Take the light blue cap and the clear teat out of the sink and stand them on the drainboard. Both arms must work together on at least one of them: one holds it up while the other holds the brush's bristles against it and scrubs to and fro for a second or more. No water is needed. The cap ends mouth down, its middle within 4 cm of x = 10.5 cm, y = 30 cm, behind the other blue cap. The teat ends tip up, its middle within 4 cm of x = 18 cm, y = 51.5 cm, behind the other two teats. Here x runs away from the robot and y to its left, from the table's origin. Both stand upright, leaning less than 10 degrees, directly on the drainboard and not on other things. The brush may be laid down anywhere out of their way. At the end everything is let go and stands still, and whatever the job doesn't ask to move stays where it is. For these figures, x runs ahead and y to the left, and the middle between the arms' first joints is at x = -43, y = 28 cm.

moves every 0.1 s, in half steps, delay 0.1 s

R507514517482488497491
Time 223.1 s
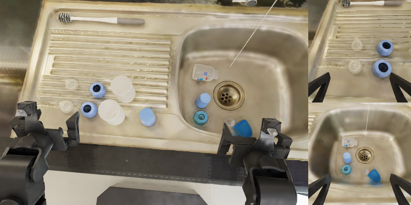C575 R553637269507564577600499492099e557646165 L434637279504563578600502494099e417646175

R517528533461478495491
R538526551457476489484 L504502500
R534532551455476490490
R528544546451476492484
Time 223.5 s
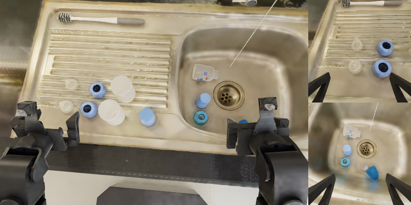C575 R556641275498580560600497509082e566640177 L434637279503563578600502494099e417646175

R528544546451476494490e603414590
R531546540453474492485e629386586
R550554528452470478491
R537568517455468484487
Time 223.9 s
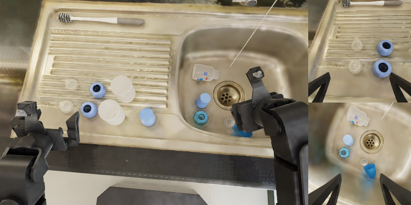C575 R558648284490594531595500531061e583625195 L434637279503563578600502494099e417646175

R521578510459466487492
R518588497461464489490
R515594489463462489495e493446563
R505594488469466492493e483452564
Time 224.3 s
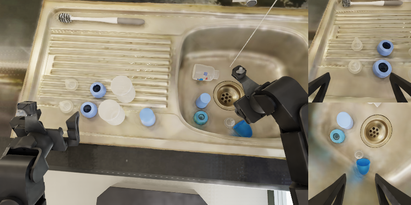C575 R561661285493600504582503557047e588611208 L434637279503563578600502494099e417646175

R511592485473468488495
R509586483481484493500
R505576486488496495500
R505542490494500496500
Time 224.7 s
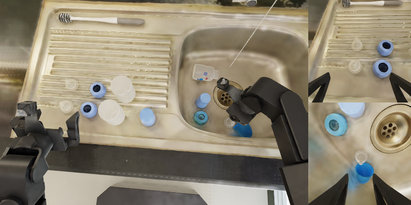C575 R561677284496599490570509571041e584605217 L434637279503563578600502494099e417646175

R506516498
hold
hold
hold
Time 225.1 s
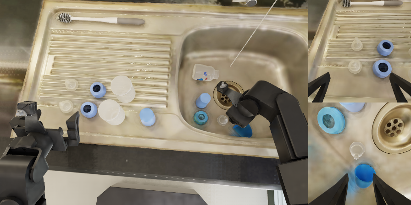C575 R562681283497599488571510570041e582605219 L434637279503563578600502494099e417646175

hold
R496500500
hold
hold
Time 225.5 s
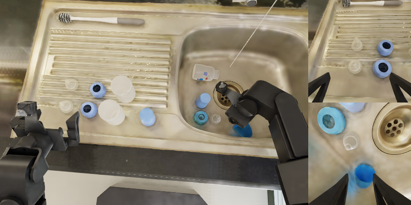C575 R562681283498599488571510570041e581605219 L434637279503563578600502494099e417646175

hold
R472506506
R449510514
R451508510
R463512509
R476518506
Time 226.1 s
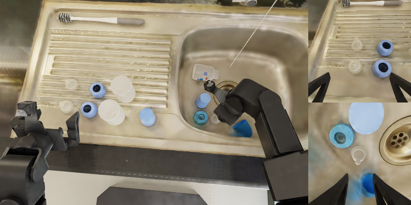C575 R553682285497599489570510571041e576607222 L434637279503563578600502494099e417646175

R480518504
R480520502
R494520500
R510520495
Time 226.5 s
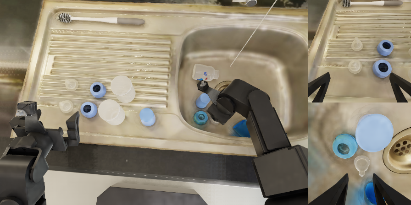C575 R549686286498599489570510571041e573607224 L434637279503563578600502494099e417646175

R508518493
R502516496
R500516496e491492511
R502516496e491490511
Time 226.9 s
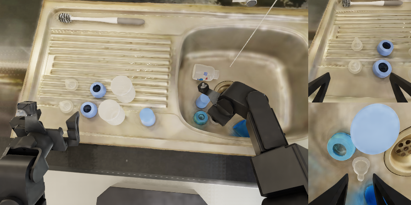C575 R550689285498599489570509571041e571607224 L434637279503563578600502494099e417646175

R506512498
R504508498498502498495
R500504498498500500495
R498500500500500502490
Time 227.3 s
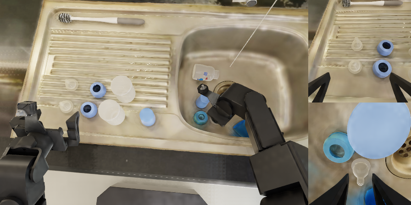C575 R550691285499599488570509571037e570606226 L434637279503563578600502494099e417646175

R502500502500502500490
R504500500500502500490
R502500500500502500490
R502500500500500500490
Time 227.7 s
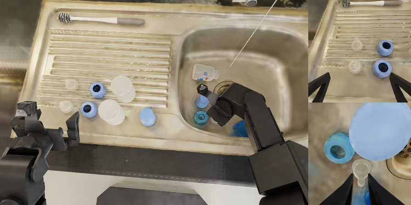C575 R550691285499599488570509571022e570606226 L434637279503563578600502494099e417646175

R502500500500500500491
R502500500500500500493
R502500500500500500494
R502500500500500500495
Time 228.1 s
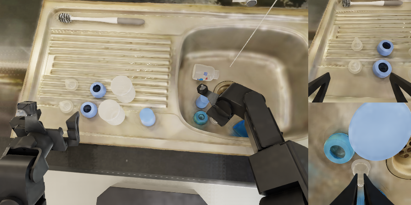C575 R550691285499599488570509570008e570606226 L434637279503563578600502494099e417646175

R502500500500500500495
hold
hold
hold
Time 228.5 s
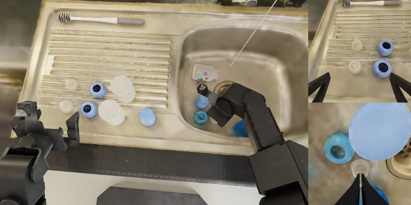C575 R550691285499599488570509571002e571605226 L434637279503563578600502494099e417646175

hold
R500500500500500500505
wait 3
R502454506
R501408510
R492378525508500505500
R488378525508502505500
R470382530510512503500
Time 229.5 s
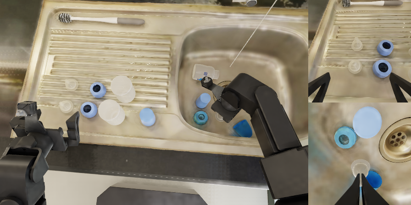C575 R551675286500599485572510569002e577603224 L434637279503563578600502494099e417646175

R461380537512520501500e532432522
R453390536512524499500e527414532
R466404531513524489500
R447428520510528497500
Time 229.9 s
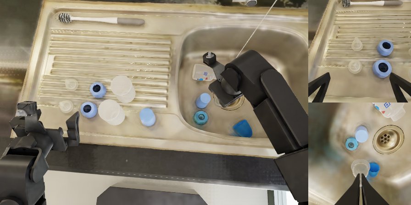C575 R545653293498600492585506553002e581592227 L434637279503563578600502494099e417646175

R441442513506528498500e486452529
R433438521508528497500e471446538
R420428532512526497500
R390446531508520499500
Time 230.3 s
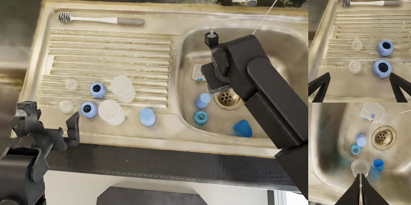C575 R538641298500600497596501528002e578583233 L434637279503563578600502494099e417646175

R376466530504514500500e406468552
R376488534502506500500e392468551
R389498537
R414526527
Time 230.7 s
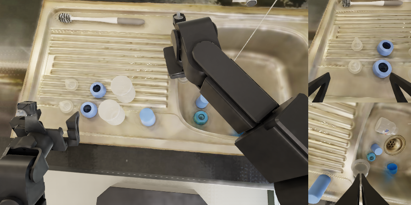C575 R514635305499600502598500519002e561577242 L434637279503563578600502494099e417646175

R431544519
R465548509
R488550499496506498500e464502505
R499550492e480502502
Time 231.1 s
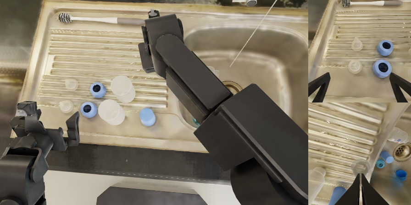C575 R502640309498600502598501519002e546577245 L434637279503563578600502494099e417646175

R506540496
R492520497
R487514493
R487512491
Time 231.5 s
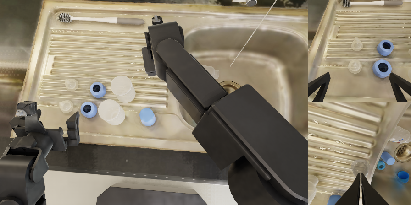C575 R504645310501600502599499517002e544577246 L434637279503563578600502494099e417646175

R491510491
R491510491
R489510491
R491508491
R494504494
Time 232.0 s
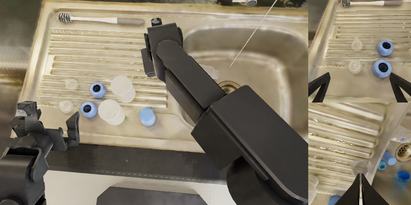C575 R503646309500600501599499517002e544577245 L434637279503563578600502494099e417646175

R496502498
hold
hold
hold
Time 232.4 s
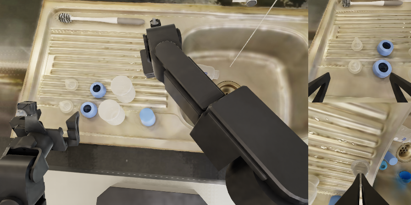C575 R503646309500600501598500517002e543577245 L434637279503563578600502494099e417646175

hold
hold
R500500498500500500538 L518474527488504501489
R500500500500500500538 L534448553476506502489
R500470500500498500526 L549410588482508499481
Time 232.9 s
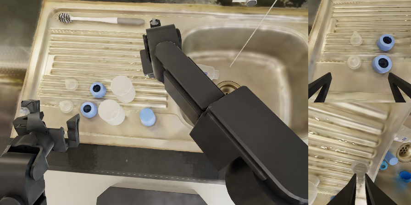C575 R503646309500600501598500517024e544577245 L436637279504571571600502493091e416645181

R500438500500500500507 L551412588482510499488
R528436500502504502507 L564442573476510500483
R566446503506510502507e572454498 L552452568473512512490
R608492491502518500512e593476487 L537464561472510524487e374264679
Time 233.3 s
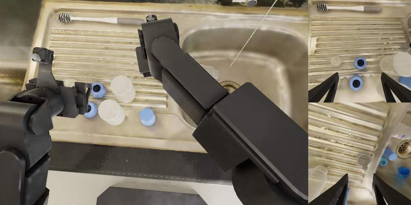C575 R502639307498600499599502516043e547574245 L451622294515579559599492485067e409629213

R623518486503518492509 L565470559474510520494e476302650
R613532481502520498513 L588484545479512518493
R608544473500518500509 L596506526481510512500
R600560476500518500511 L612520515478512506494
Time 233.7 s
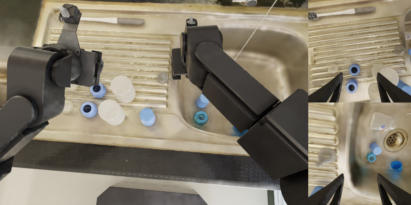C575 R524643304500600500600500502058e563574242 L463616303510589545598500478055e399595240

R591566483502518500507 L612510517480512506500e595444555
R557586487500512500506e515536483 L602500524482508505495e596440549
R535602491498508500500e487546491 L600502526485508507500
R532610499500506494500 L593536515486508505500
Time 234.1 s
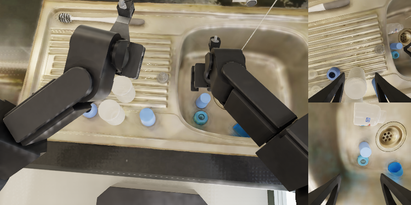C575 R537658301498600501600502494067e570582237 L485619306510595530595499470049e417587249

R514618499 L583562505488504505500
R508570499 L556588496490500503500e562506503
R516520503498506496500 L541606489494498500500e546520494
R519490513 L511574491498500506500
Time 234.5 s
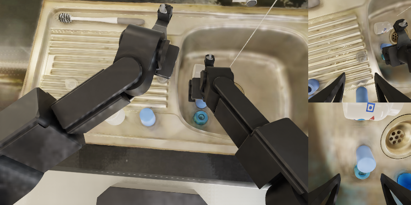C575 R536677299499600499600501494067e563591237 L500630307511596526594498467048e432586251

R519486515 L505538490494500504500
R515488513 L506508496
R515488511 L508502497
R513490509 L508502495
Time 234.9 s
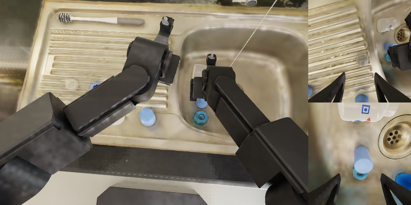C575 R538677300499600499600501493067e563591237 L500637307509597524595500468048e434588251

R504494506 L508500497
R504498502 L508500497
R504498502 L504500498
hold
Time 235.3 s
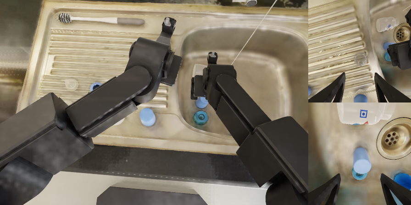C575 R538676300500600500600500492067e563590237 L501637306509597524594500467048e435588251

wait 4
R504520500 L502516506
R504534500 L505532508
R502534496 L504530506
R485538489 L504532498
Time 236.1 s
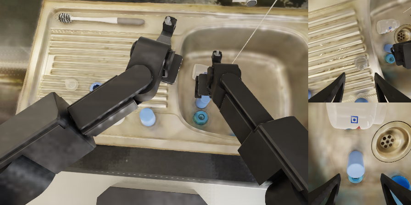C575 R542678302501600501600500491067e562591237 L501638308508596526594501467048e436588251

R479536492 L504532496
R485536491 L504532496e506496502
R487532491 L504528494e506494502
R487522491 L496514502
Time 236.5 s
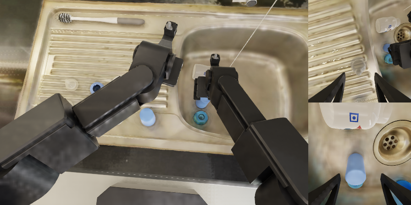C575 R542682302500600501600500491067e559593238 L502644307509597523594499466048e437588251

R483522491 L501500510
R483524493 L501504510
R481528491 L505508508
R483528489 L504510506
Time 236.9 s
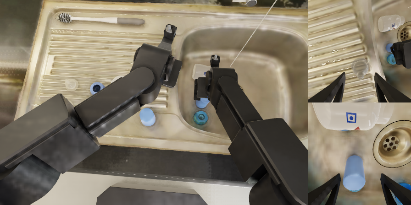C575 R542684302501600501600500491067e556594238 L502646308508597523594500467048e438588251

R485522489498500502494 L504508502500498498494
R485516491498500502494 L502504502500498498494e502492502
R483512491498498502489 L502504500500500500489e502492502
R483512491498498502489 L496500502502500502489
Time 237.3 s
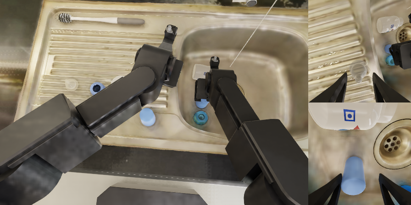C575 R542686302501600501600500491060e555595238 L503647308510597523594498467040e439588251

R481510491498498502489 L497492508504500500489
R481510491498498502489 L499494508502500500489
R483510493500498502489 L496496506502498500489
R488506495500498500489 L496494504502498500489
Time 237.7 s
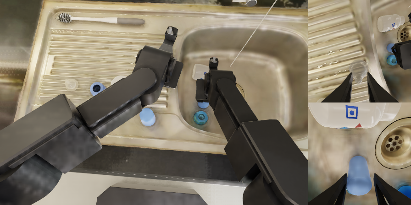C575 R541687301500600501600500491041e554595238 L503648308509597523594499467022e439588251

R494502496500500500489 L498496502500500500490
R494500498500498502489 L500498502500500500492
R494500498500498500494 L500498502500500500494
R500502500500500500494 L498500500500500500495
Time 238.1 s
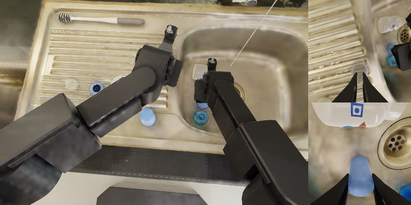C575 R540687301500600501600500492037e554595238 L503647308509597524594500467008e439588251

R500502500500500500494 L498502500500500500495
R502500500500500500505
hold
hold
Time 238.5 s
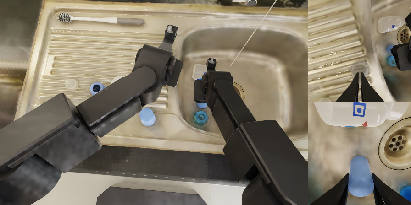C575 R540687301500600501600500492037e555595237 L503647308509597524594500467003e439587251

L500500500500500500504
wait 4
R502476500 L499458508
R502450498 L495414518
R500430504 L483390543514498497500
R503418516 L462398557524492494500
R495414518506496502500 L430452558526488494500
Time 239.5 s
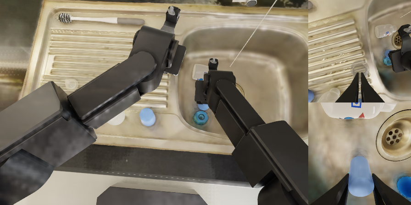C575 R540681299500600499600500490037e562593236 L502632313510595529595500467003e437581253

R493418511506496502500 L422486556530486494500
R496422504506496500500 L422504552530486494500
R500422504506498500500 L429518542527488492500
R500418504508496499500 L427524542526486494500
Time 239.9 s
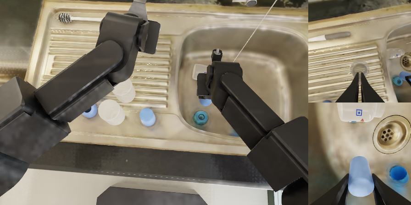C575 R539668299500600500600500490037e569587236 L489624327511585552597502477003e426580253

R502420502510496499500 L423520544526486494500
R504422498512496499500e547470486 L424518550528486494500
R504422496512496499500 L420524552528486494500
R499422492512496503500 L418536555528486494500
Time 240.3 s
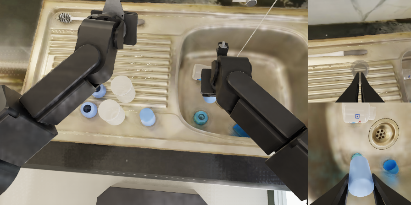C575 R540656297501600504600499491037e577581234 L477623338511569572599501485003e419585250

R500416496514496501500 L414544559526486496500
R504416496514498501500 L417552561522488498500
R502418494514498501500 L421554562522490498500
R504418494516498499500 L429560560520492498500
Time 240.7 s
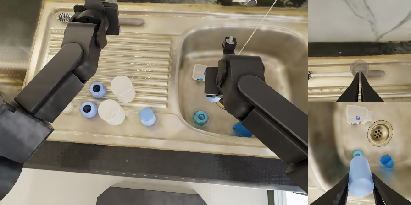C575 R541643295501599510600500491037e584576232 L464624352510549587599500489003e418590248

R504418494516496499500 L440568555516492499500
R500444498510496499500e518460495 L472556526504494500500
R500470502506498500500e508472499 L484534505494494500500
R502488502
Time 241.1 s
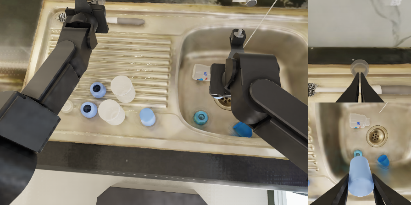C575 R541632293501598517600501492037e588571230 L454634360507540592600501492003e423590249

R504492500 L502496502
R504494500
R504494500
R504492502
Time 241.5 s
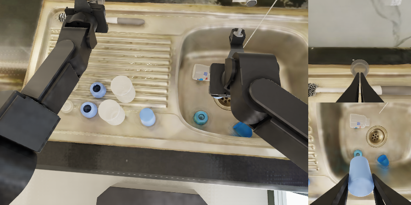C575 R540632293501598517600500492037e588570230 L454633360507540592600501492002e423590249

R504494502
R502496502
hold
hold
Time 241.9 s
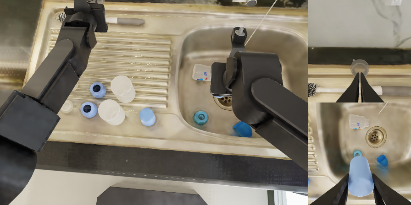C575 R541631293501598518600500492037e588569230 L454633360507540592600500493002e423590249

L502514500
L502528500
L500538498
L498542498
L496542496
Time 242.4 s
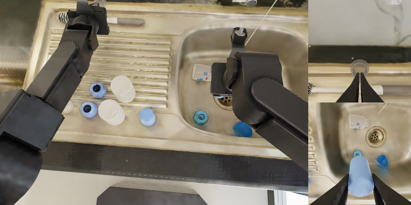C575 R541631293501598518600500492037e588569230 L455637360508539592600500492002e426590249

L492544497
L494526498
L494512498
L494500480490498501500
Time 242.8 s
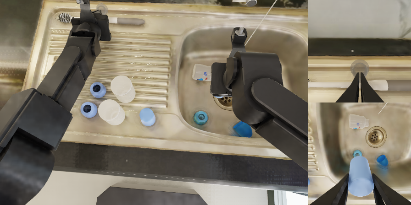C575 R541631293501598518600500492037e588569230 L454644360507540591600500492002e430591250

L497498460478500502500
L506496447478508498500
L493512440476504500500
L497514438476504502500
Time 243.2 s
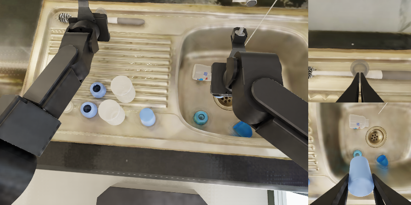C575 R541631293501598518600500492037e588569230 L454642354505554584600500495002e421593248

L507510439476506502500
L502508450480506502500
L495512458484504501500
L487508463482502503500e473510488
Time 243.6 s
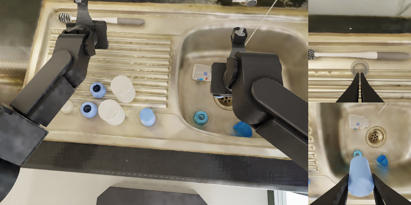C575 R541631293501598518600500492037e588569230 L455641345506567574600499493002e413593246

L485500463478500504500e475504492
L482470475472500502500
L479444486466500503500
L454434478472498504500
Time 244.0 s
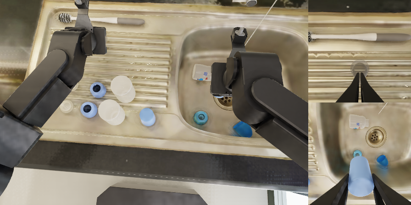C575 R541631293501598518600500492037e588569230 L455641336506582557600499492002e410592245

L438458455472498504500
L424508426468500507500
L429524419470500506500
L450532426476502504500
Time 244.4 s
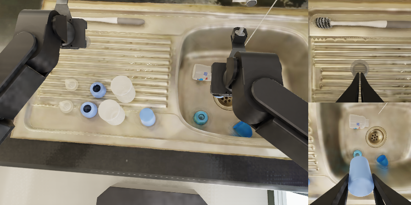C575 R541631293501598518600500492037e588569230 L445632328504592538600499493002e402584245

L459546433478502504500
L472560452484502503500
L480560472492500503500
L487560483
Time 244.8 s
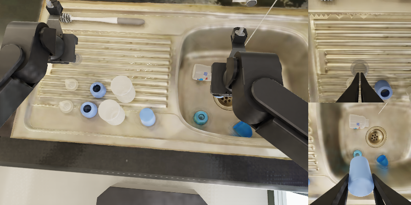C575 R541631293501598518600500492037e588569230 L439637319503596527600499492002e395585242

L489560487
L489546487
L489532487
L495520490
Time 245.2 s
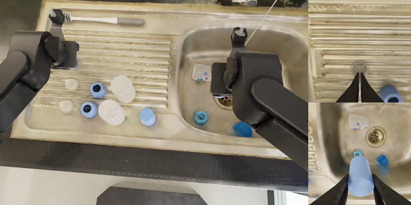C575 R541631293501598518600500492037e588569230 L438643318502596527600500493002e395588241

L495518490
L495518490
L495518490
L495518490
L495512492
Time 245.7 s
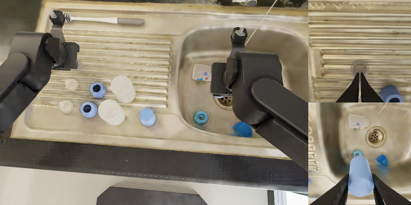C575 R541631293501598518600500492037e588569230 L437644317502597526600500493002e395588241

L498504496
hold
hold
L512472523522500498500
L522446544544500497500
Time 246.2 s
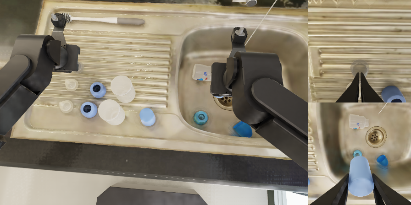C575 R541631293501598518600500492037e588569230 L438645318502596528600500494002e395589240

L535446559552504496500
L535460567552504494500
L534484574550500496500
L546498577548500496500
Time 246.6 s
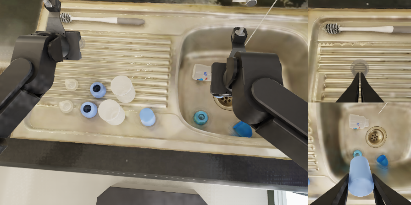C575 R541631293501598518600500492037e588569230 L442635331504578562600500493002e396591240

L551506580544500495500
L537506583544498497500
L518516579538494497500e580522518
L512530573530494498500e588508521
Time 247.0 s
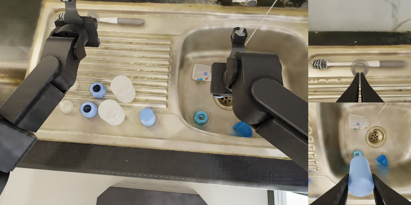C575 R541631293501598518600500492037e588569230 L452633348509550586600500490002e409596243

L507544558520494496500
L498548548512494501500
L489522535508492501500
L484512521500492504500
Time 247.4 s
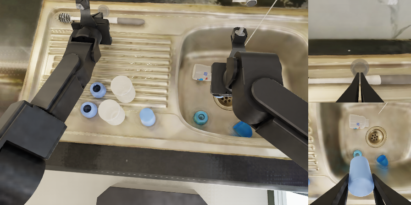C575 R541631293501598518600500492037e588569230 L455643357509536593600499490002e424597246

L491514507
L492518505
L500502506
L502496504
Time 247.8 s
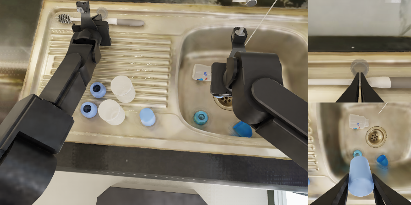C575 R541631293501598518600500492037e588569230 L454647359508536593600500492002e430594248

L502492504
L502490504
L502490504
L502490504
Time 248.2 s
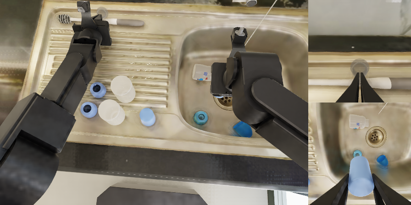C575 R541631293501598518600500492037e588569230 L454647359507536593600500492002e431594248

L500492504
L500494504
L500494504
L500494504
L504496502
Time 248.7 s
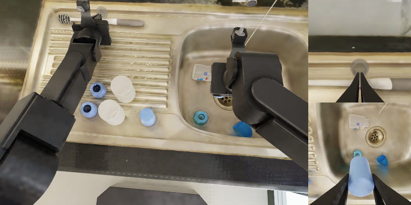C575 R541631293501598518600500492037e588569230 L453647359507537593600500493002e432593249

L506496502
L508496501
L506496502
hold
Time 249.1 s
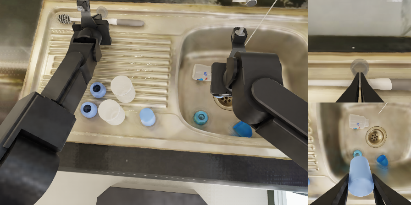C575 R541631293501598518600500492037e588569230 L454647359507537593600500493002e432593249

hold
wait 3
L496500480488500501500
L495500458474500502500
L499500442472506500500
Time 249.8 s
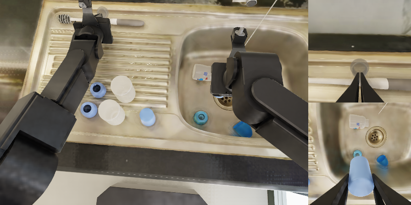C575 R541631293501598518600500492037e588569230 L455645358505544590600500495003e429594248

L491512437470504502500
L503506442472506502500
L507508441472506502500
L498512450478504502500
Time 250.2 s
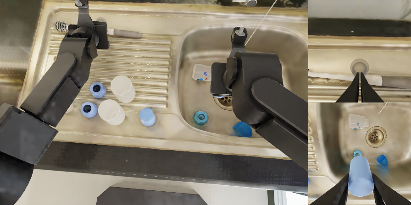C575 R541631293501598518600500492037e588569230 L454644348506562578600499494003e416598244

L489514459484502501500
L487506463480500502500
L487494467474502502500
L484462477470502502500
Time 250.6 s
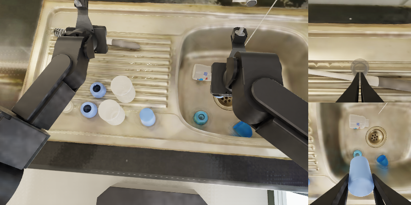C575 R541631293501598518600500492037e588569230 L454644340506574568600499493003e412596244

L477428490468500505500
L460432475470500504500
L446466448468500505500e449482490
L430510421464498505500e434506473
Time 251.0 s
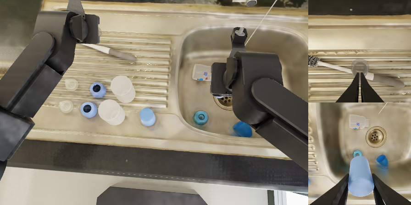C575 R541631293501598518600500492037e588569230 L452633335505588548600499491003e409588246

L431524417466498503500
L448536422472502502500
L457544435476500504500
L476558452482500501500
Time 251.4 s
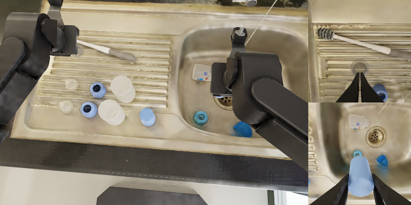C575 R541631293501598518600500492037e588569230 L440634322503596529600499493003e399588243

L486562469490502501500e485506491
L486562479492500501500e492504495
L475556486494498506500
L479536492
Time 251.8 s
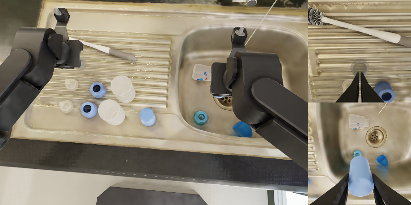C575 R541631293501598518600500492037e588569230 L440642318504597524600499491003e397589242

L487530487
L491526487
L489524487
L489522487
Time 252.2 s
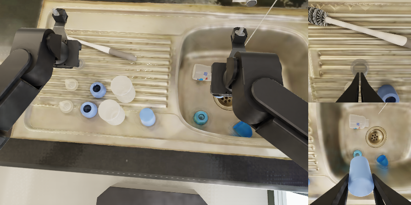C575 R541631293501598518600500492037e588569230 L439643318503597524600499492003e397589241

L491522487
L493518489
L494510494
L494504498
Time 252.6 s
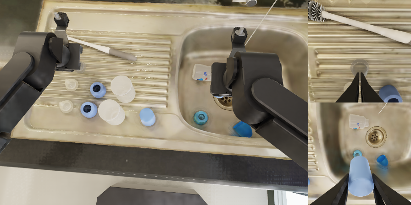C575 R541631293501598518600500492037e588569230 L439646317503597522600499492003e397590241

L494502498
L494502498
L496502498
hold
hold
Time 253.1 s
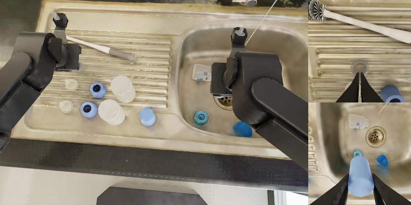C575 R541631293501598518600500492037e588569230 L438646317502597522600499493003e397590241

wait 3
L494500496
L487504491
L487506493
L496504496
L502500500500500498538
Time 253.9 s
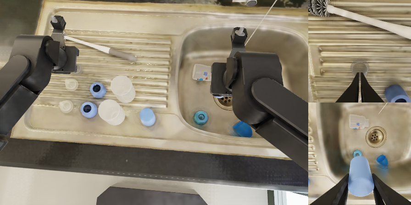C575 R541631293501598518600500492037e588569230 L436647316502598522600500493003e395591240

L502502498500500500538e496490502
L502502498500500500526e496490502
L498492504502502502507
L501484508
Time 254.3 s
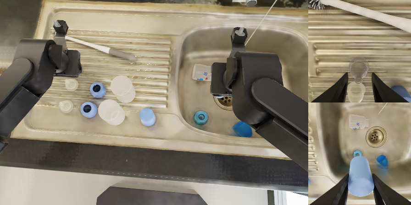C575 R541631293501598518600500492037e588569230 L436650314501598520600500493039e395590240

L501486508
L500490506
L500456504502512502500
L500424500502526506500
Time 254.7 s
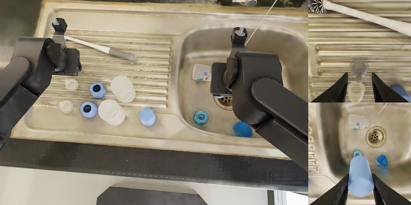C575 R541631293501598518600500492037e588569230 L436648315502598521600500491039e394589240

L503420510507546511500
L509440517509562515500
L513484517508568519500
L506508524508570519500e511458517
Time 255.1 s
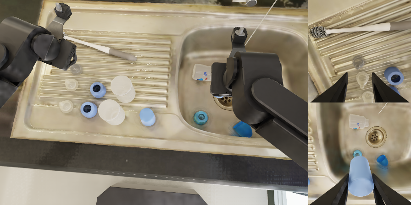C575 R541631293501598518600500492037e588569230 L439634317504597526588509454039e391580241

L498520526508568521500e520460521
L496514530510568523500
L506514530508570521500
L516514531508570519500
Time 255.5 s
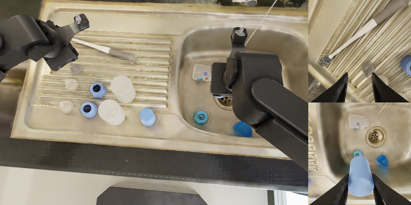C575 R541631293501598518600500492037e588569230 L439636321506595531549525416039e394572245

L527512532508570519505
L522510530508570519505
L518508531510568519500
L520508528510568521500e570466525
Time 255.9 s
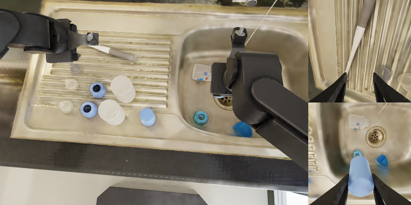C575 R541631293501598518600500492037e588569230 L442638327512593535494536407043e404564250

L517506515503540514500
L522506500498510502500
L512504499
L508502499
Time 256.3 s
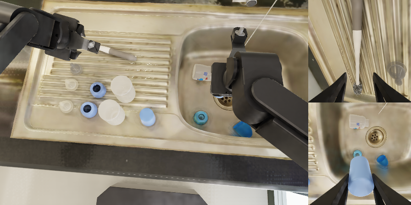C575 R541631293501598518600500492037e588569230 L444639330513593535469537412043e411560253

L508502499
L508502499
L508502499
L508500499
L508500499
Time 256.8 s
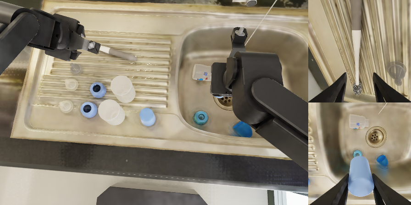C575 R541631293501598518600500492037e588569230 L444639330513593534469537412043e411560253

L504500500
hold
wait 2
L509512507
L517526513502498498500
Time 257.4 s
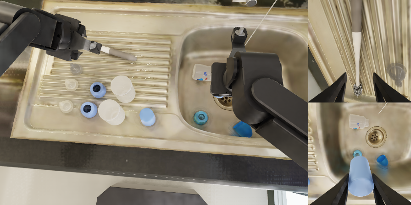C575 R541631293501598518600500492037e588569230 L445639330514593534469537412043e413561253

L517538515
L508548505
L494560502498498504494
L492558503498498504494
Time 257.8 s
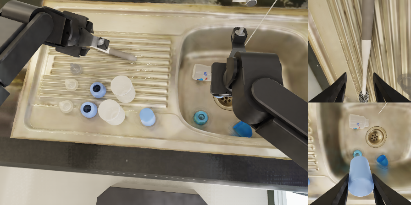C575 R541631293501598518600500492037e588569230 L449642334515592537470540413042e420562254

L494552500496498502492
L496544502
L494538500
L490536499498498504492
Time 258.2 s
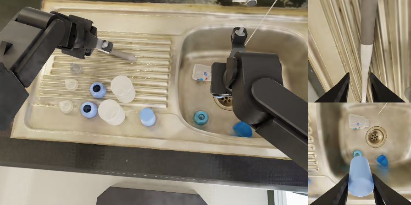C575 R541631293501598518600500492037e588569230 L450648336515592537470540413034e428566255

L490536497498498504492
L491532493
L493532491496500502495
L495530492496500502495
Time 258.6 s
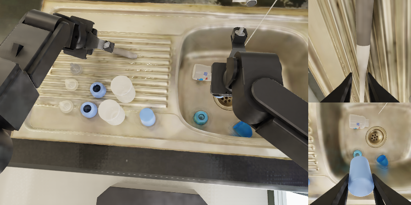C575 R541631293501598518600500492037e588569230 L449651337514592537470540413024e433568255

L494530494496498502494
L498530494
L491526493498498504481
L485522491498498504482e496512498
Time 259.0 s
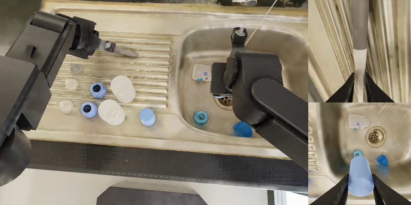C575 R541631293501598518600500492037e588569230 L450652338514592537470540413016e440570255

L495520486496502498486
L483518489496502504486
L483518489496500502487
L487518491
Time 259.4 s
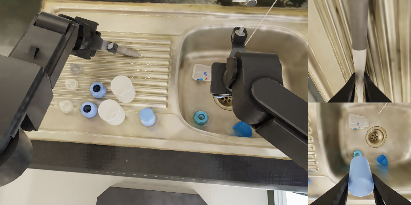C575 R541631293501598518600500492037e588569230 L452652338515591538469540414014e441570255

L487518491
L487518491e490510499
L491518491e490510499
L503520488496496494490
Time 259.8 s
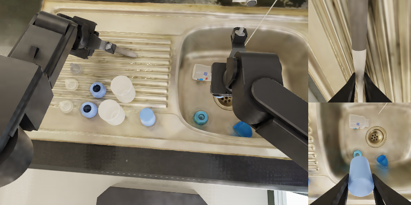C575 R541631293501598518600500492037e588569230 L450652338513592538468540414014e441570255

L501518490
L501518490
L501518490e496508498
L503518490e494508498
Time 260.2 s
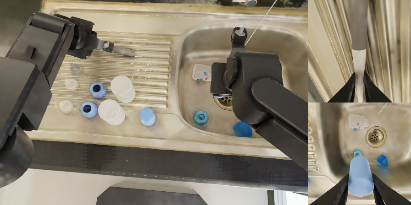C575 R541631293501598518600500492037e588569230 L448652338513592538469540413014e440571255

L515520487496500494490
L511518487
L507516489
L511516489
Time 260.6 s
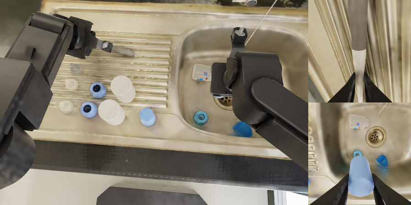C575 R541631293501598518600500492037e588569230 L448652338513592538471540413014e439571255

L509516489
L511518489e500506500
L511518489
L517518487498498494490
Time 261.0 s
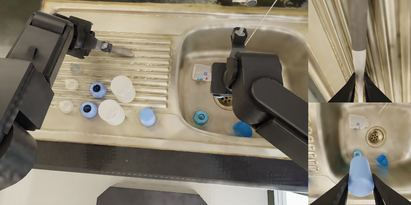C575 R541631293501598518600500492037e588569230 L447652338512592538468539414014e439571255

L515518487
L519518484496506494490e512504499
L513518487496502496490e532504497
L483516491497508518490
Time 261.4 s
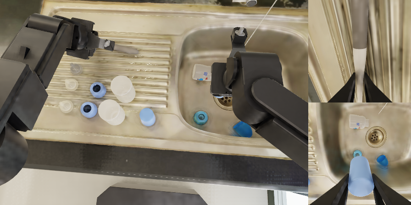C575 R541631293501598518600500492037e588569230 L450652338518590539476542413014e437571255

L501518488495508512490e530508498
L493516491497504512490
L501516490
L507516489
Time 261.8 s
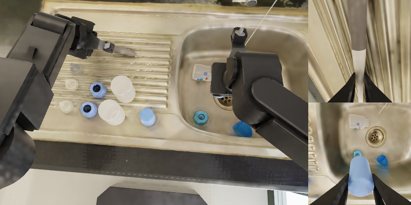C575 R541631293501598518600500492037e588569230 L449653338513592538470540414014e440571255

L507516489e506506500
L507516489
L503516488
L501516488
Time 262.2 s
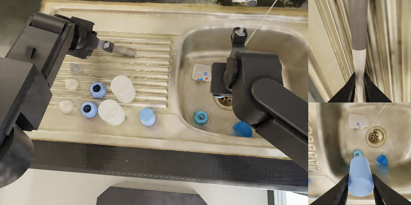C575 R541631293501598518600500492037e588569230 L449653338514591538471540413014e439571255

L509516489e504506500
L509516487e508508499
L501516490
L501516488496506504490
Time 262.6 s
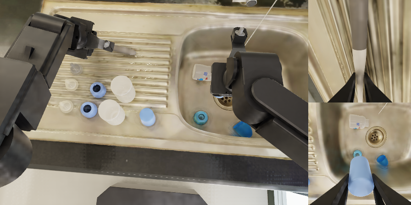C575 R541631293501598518600500492037e588569230 L449653338514591538472541413014e439571255

L505516490496504504490
L505516490
L499516490e498508498
L503516490e492506499
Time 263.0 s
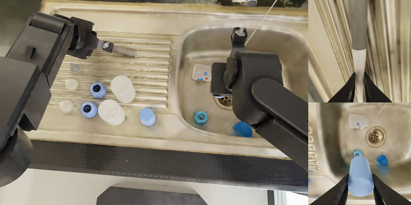C575 R541631293501598518600500492037e588569230 L448652338513592538470540413014e440571255

L513518489498498494490
L513516489
L511516487e502506500
L509516487496504498490e510508499
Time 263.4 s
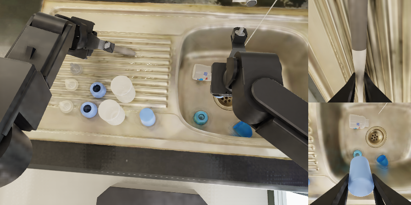C575 R541631293501598518600500492037e588569230 L449653338515591539473541413014e439571255

L495516488497510512490
L505516488
L505516490
L509516489
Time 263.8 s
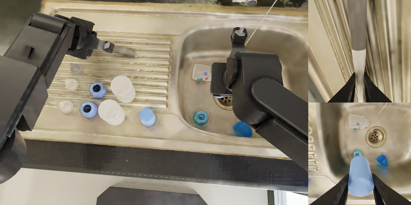C575 R541631293501598518600500492037e588569230 L449653338513591538470541414014e440570255

L505516490
L503516490
L503516490
R486490499506500504490 L503480490496496500490
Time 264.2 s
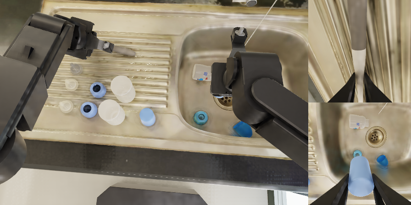C575 R541631293501598518600500492037e588569230 L449653338514591538470541413014e438570255

R474482498514500505490 L501444492496490500490
R459478495517498509490 L510410495498490494490
R457482491517498509490 L513378513506486494490
R459484491517498507490 L532352520512472495490
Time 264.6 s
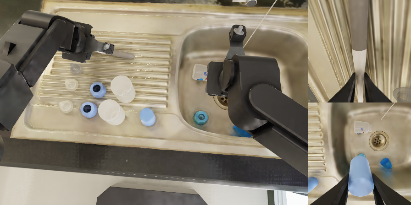C575 R537627294499596527599504490037e589570229 L447649333507594532478533408014e428566255

R457482489517498509490 L537348515514456495490
R453480492517498509490 L544364503511452493490
R451482492517496509490 L546376496509450493490
R451480492517496509490 L546386492509448491490
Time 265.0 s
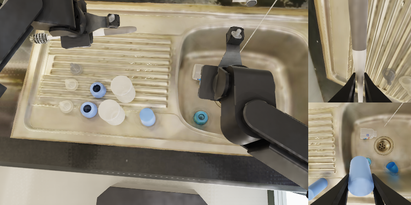C575 R532624294496592539599509489037e589573229 L451628332493594534512535407014e417561254

R445480490517496509490 L545398488509448491490e486508497
R443480490517496509490 L543412487509448487490e494508498
R443480490517494509490 L549420486511448481490
R445480492517496509490 L553428488512450479490
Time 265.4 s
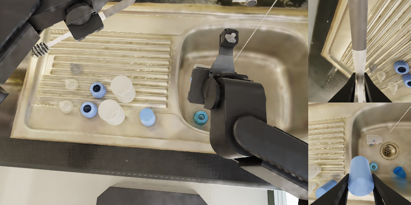C575 R526620293492586550598515490037e587577229 L456614328482594530551535422014e414563253

R447480492517496509490 L559436487514452473490
R445480490517496509490 L567448485514454471490e516472505
R447480490517496509490 L561446485516456475490
R447478490517496509490 L556432494518456478490
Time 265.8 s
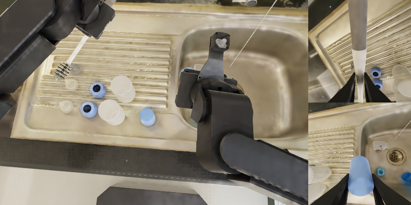C575 R519615293489579560598520491037e585581230 L463611323486596525584525452014e415564253

R447478490517496509490 L562422495520454474490e531458508
R447478490517496509490 L564424493520454474490
R447480488517498511490e468542505 L562426493520454474490
R461488489509496507490e476534502 L566442497518452476490
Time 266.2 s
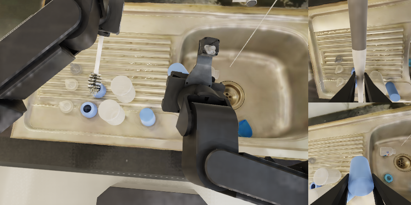C575 R512611293487570570597524494037e581585231 L470607320490596527599513490014e421561255

R473502488498494506490 L568450501518452478490
R490498497 L573476512515456487490e591476507
R492498497 L568500523511460493490e604480502
R492500497 L536488523510476499490
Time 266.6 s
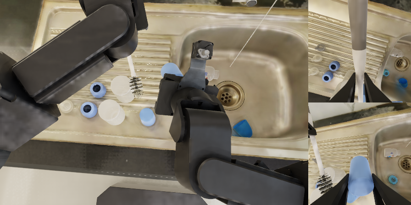C575 R509610292484569571596527495037e579588231 L482608318491595529597501524014e432562256

R492500497 L516468519508492497490
R492500497 L497464516508498497490
R492500497 L495462516508496497490
R494500498 L497462516508496497490
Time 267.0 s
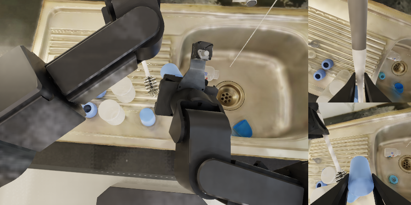C575 R509610292484569571596527496037e579588230 L487610318489595529596502529014e441561256

L497462516508498497490
L497464514508498497490
L499472510506498500490
L498486506
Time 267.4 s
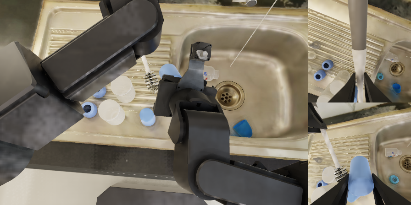C575 R508610291484569571596527496037e579589231 L487606320490595531596500530014e441560256

L498496502
hold
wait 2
L508498503
L521500506
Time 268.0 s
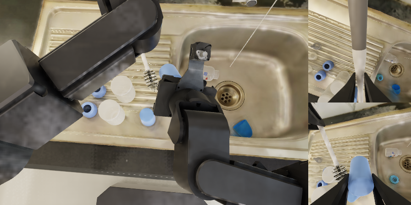C575 R508610291483569571596527496037e579589231 L486605320490594532595500530014e441559256

L531500508
L548500504
L537494511508504501490e538480495
L514488523518502503490e518480499
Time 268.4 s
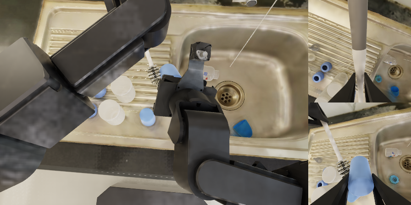C575 R508610292484568571596527496037e579589231 L489605323489594533595500531014e445559255

L505488510510500505490
L511502489494502498490
L520514470481502493490
L525518460475502492490
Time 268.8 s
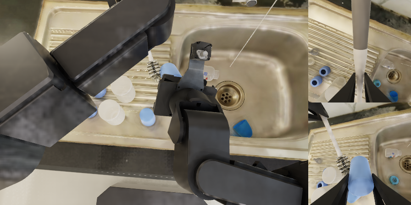C575 R508610292484568571596527496037e579589231 L489604324488593536595500531014e447556255

L522512468481502493490
L518506478488502495490
L514498499502502500490e512478497
L508492519516502505490e512480497
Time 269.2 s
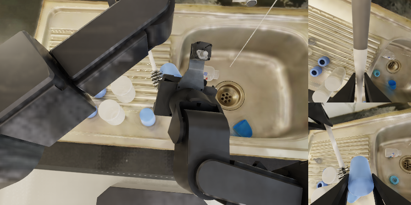C575 R509610292484568571596527495037e579589231 L491606320492596526595499531014e447555255

L498480530523502510490
L504486524519502507490
L511498507508502503490
L519508488496502498490
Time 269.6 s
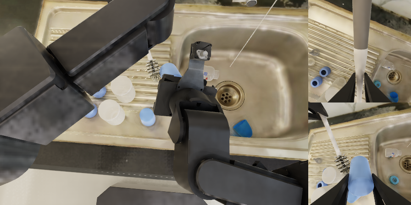C575 R508610292484568571596527496037e579589231 L488603326487591539595500532014e448553255

L530516470483504493490
L535520457473504490490
L533514465479504494490
L528506478488502497490
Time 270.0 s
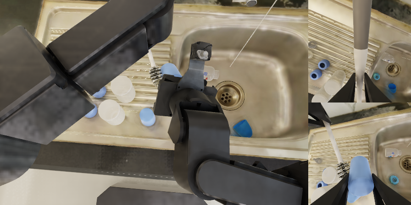C575 R508610292484568571596527496037e579589231 L490606322491595528595500532014e448553255

L522498496502504500490
L515492515514504503490
L512490521521504506490e512494497
L512490521521504506490e512496497
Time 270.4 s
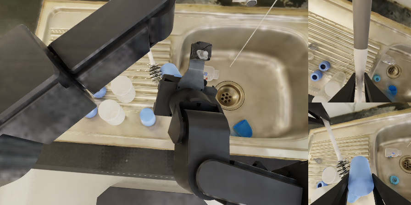C575 R509610292484568571596527496037e579589231 L490605324489594533595500532014e449552255

L518496503506504502490
L525504486496504498490
L534510471483504493490
L539514463479504492490
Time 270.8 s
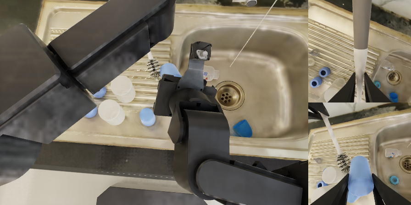C575 R508610292484568571596527496037e579589231 L489604326487592536595501532014e449551255

L536510467483504493490
L536508469486506495490
L534508471488506495490
L529502486498504498490
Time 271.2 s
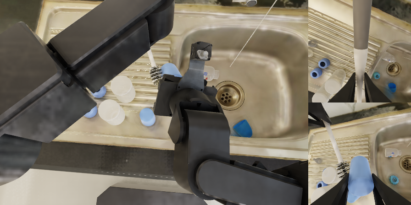C575 R509610292484568571596527496037e579589231 L490606322490596527594501533014e450551255

L526498496504504500490
L524496500508506501490
L522496500508506501490
L522496500506506502490e512492497
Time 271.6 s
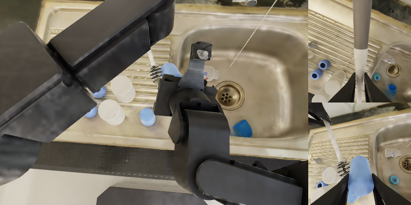C575 R509610292484568571596527496037e579589231 L490605323489595530594501533014e450551254

L522500496e512492497
L519500490
L521502490
L521502490
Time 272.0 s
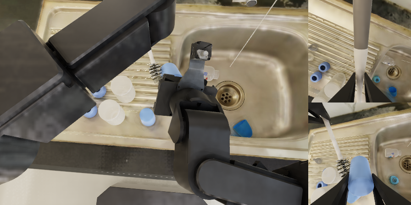C575 R509610292484568571596527496037e579589231 L490605324488594532595501532014e448549254

L500500500500500500490
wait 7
L471484490500508500490
L444468482500518500490
L423468490497536508490
R506502504 L416484503495546518490
R506502504 L436508507494550525490
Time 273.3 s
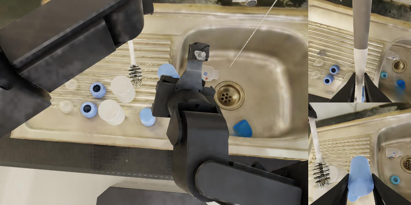C575 R507610291483568571596528497037e578589231 L481600322492594532599504514014e436545255

R506502504 L455520510494552527490
R501514510484510495490 L455522518494550527490
R495524514469514494490 L448520522494548527490
R484520525467514493490e445460542 L440518527494544527490
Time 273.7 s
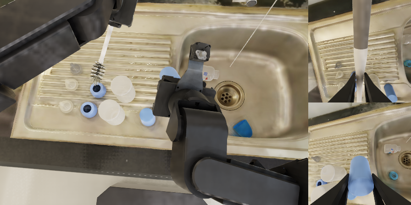C575 R508612291486574566596526491037e576587232 L476603324490594532594520472014e428542254

R490522527465518491490 L436516529496542528490e488486497
R494528529465520489490 L436516529496542528490e492488497
R494524529465518491490 L438514529496544526490
R496524528465520491490 L438524529498544524490
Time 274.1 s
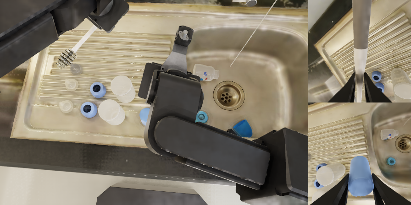C575 R504617294494589545596518476037e565578240 L469607327485593532571533438014e427541254

R498530526463520491490 L436534527498544522490
R494532527465520491490 L442554523497546518490
R494534527465522493490 L445572518499546514490
R492546521470522496490 L447600510497546508490
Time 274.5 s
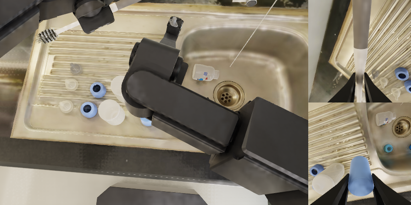C575 R500623297501598520593506463037e554571245 L463612332488591539537541416014e426542254

R491554517476520500490 L446624502494548506490
R491558507480518504490 L448628498494544506490e487576507
R492562501482516503490e460514501 L452620500496540506490e492576505
R494552498488510503490e474508500 L470600500496520496490
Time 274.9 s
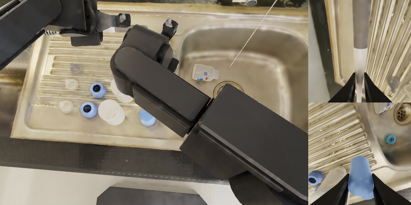C575 R497632298501600504588501453037e542571247 L458631334501591542500542409014e426550255

R507534509498506496490 L472582500496508502490
R508528503 L484564501
R504532498 L496560498
R502530496 L504562494
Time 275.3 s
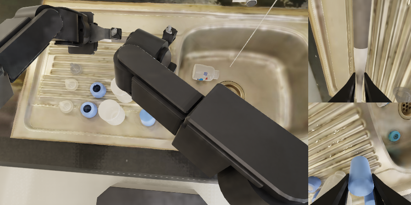C575 R497638299501600501587499451037e539573247 L453642335506591541495542409014e428558256

R500526498 L498562494e522552498
R500516500 L494546494e510538497
R500510498 L501532492498496496490
R500504500 L503516492
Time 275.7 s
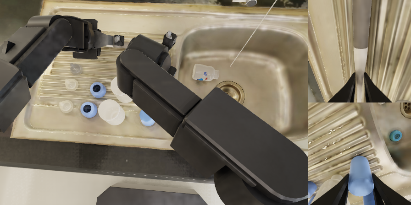C575 R497642299501600500587499451037e538576246 L452649336504591541493541409014e431564256

L505516492
L503516490
L499516492
L499516492
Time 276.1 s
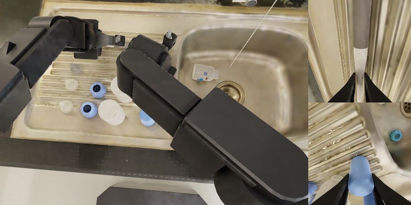C575 R497642299501600500587499451037e538576246 L453649336504591542493542409014e431565256

L497514492
L500510494
hold
hold
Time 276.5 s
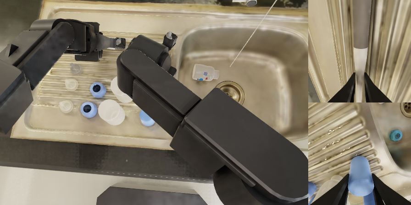C575 R497642299501600500587499450037e538576246 L453651335504591541493541409014e431565255

hold
R500500500500500500514 L500500500500500500514
R500500500500500500510 L500500500498500500511
R500500500500500500508 L500500500500500500509
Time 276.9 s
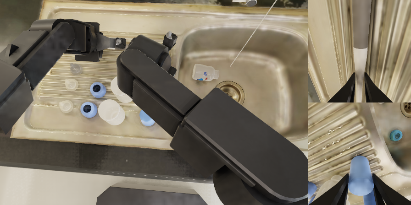C575 R497642299501600500587499450042e538576246 L453651335504591540493541409019e431565255

L498500504
hold
hold
R502490500500500500506 L500488494498500500508
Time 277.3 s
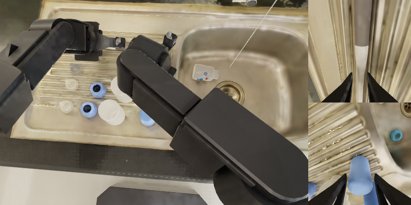C575 R497642299501600500587499450046e538576246 L453651335504591541494541409024e431565255

R506478500500500500506 L499476490498500500508
R506458502 L507452485500502498510
R504436506 L491426491504500498506
R521418506 L487398489506500496511
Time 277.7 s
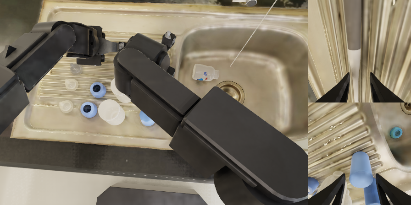C575 R495639298500600499587499450051e539573246 L454649331502592538492538408034e426563255

R536414503 L490390481504500496508
R552410504504498498509 L494386472502504496511
R556408502504498498509e556408498 L492384471504504498508
R540440501502498498506e536434497 L495420484504502498505e446466482
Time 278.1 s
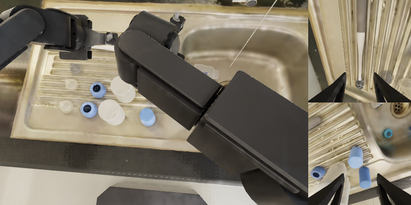C575 R500623298499600498587500450056e544562247 L451631326502592539493539408047e413552253

R527470508506498494500 L498460496e471490490
R508502495 L500492502
R506508494 L494506498
R506504496 L494504498
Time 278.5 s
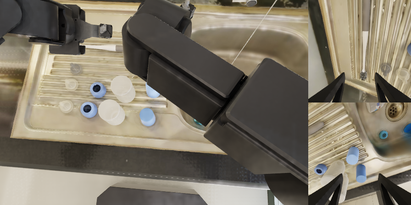C575 R503617299500600500587500450059e548555247 L451623325504591541493541409049e407548251

R506502496 L494502498
R506502498 L494500500
R506500500 L494502500
R508500501 L494500500
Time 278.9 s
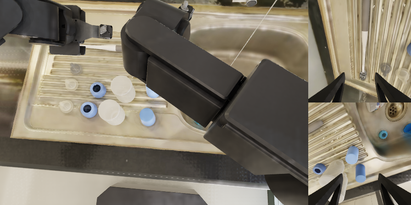C575 R503617298500600500587500451059e548555247 L451623325504591540493541409049e407549251

R506500502 L494500500
L496500500
hold
hold
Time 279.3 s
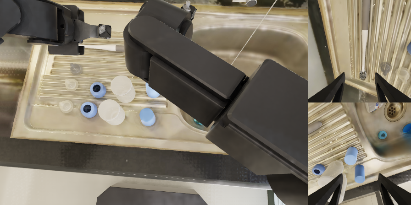C575 R504617298501600500587499450059e548555247 L451623325504591540493541409049e407549251

hold
hold
hold
hold
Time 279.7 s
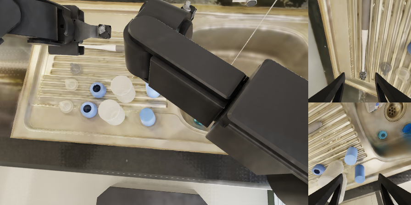C575 R504617298501600500587499450059e548555247 L451623325504591540493541409049e407549251

hold
hold
hold
hold
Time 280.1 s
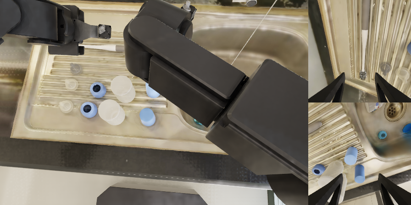C575 R504617298501600500587499450059e548555247 L451623325504591540493541409049e407549251

hold
hold
hold
hold
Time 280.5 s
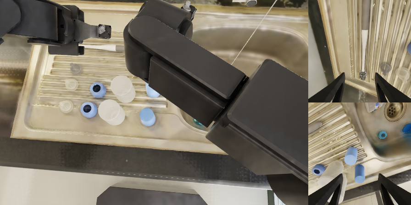C575 R504617298501600500587499450059e548555247 L451623325504591540493541409049e407549251

done
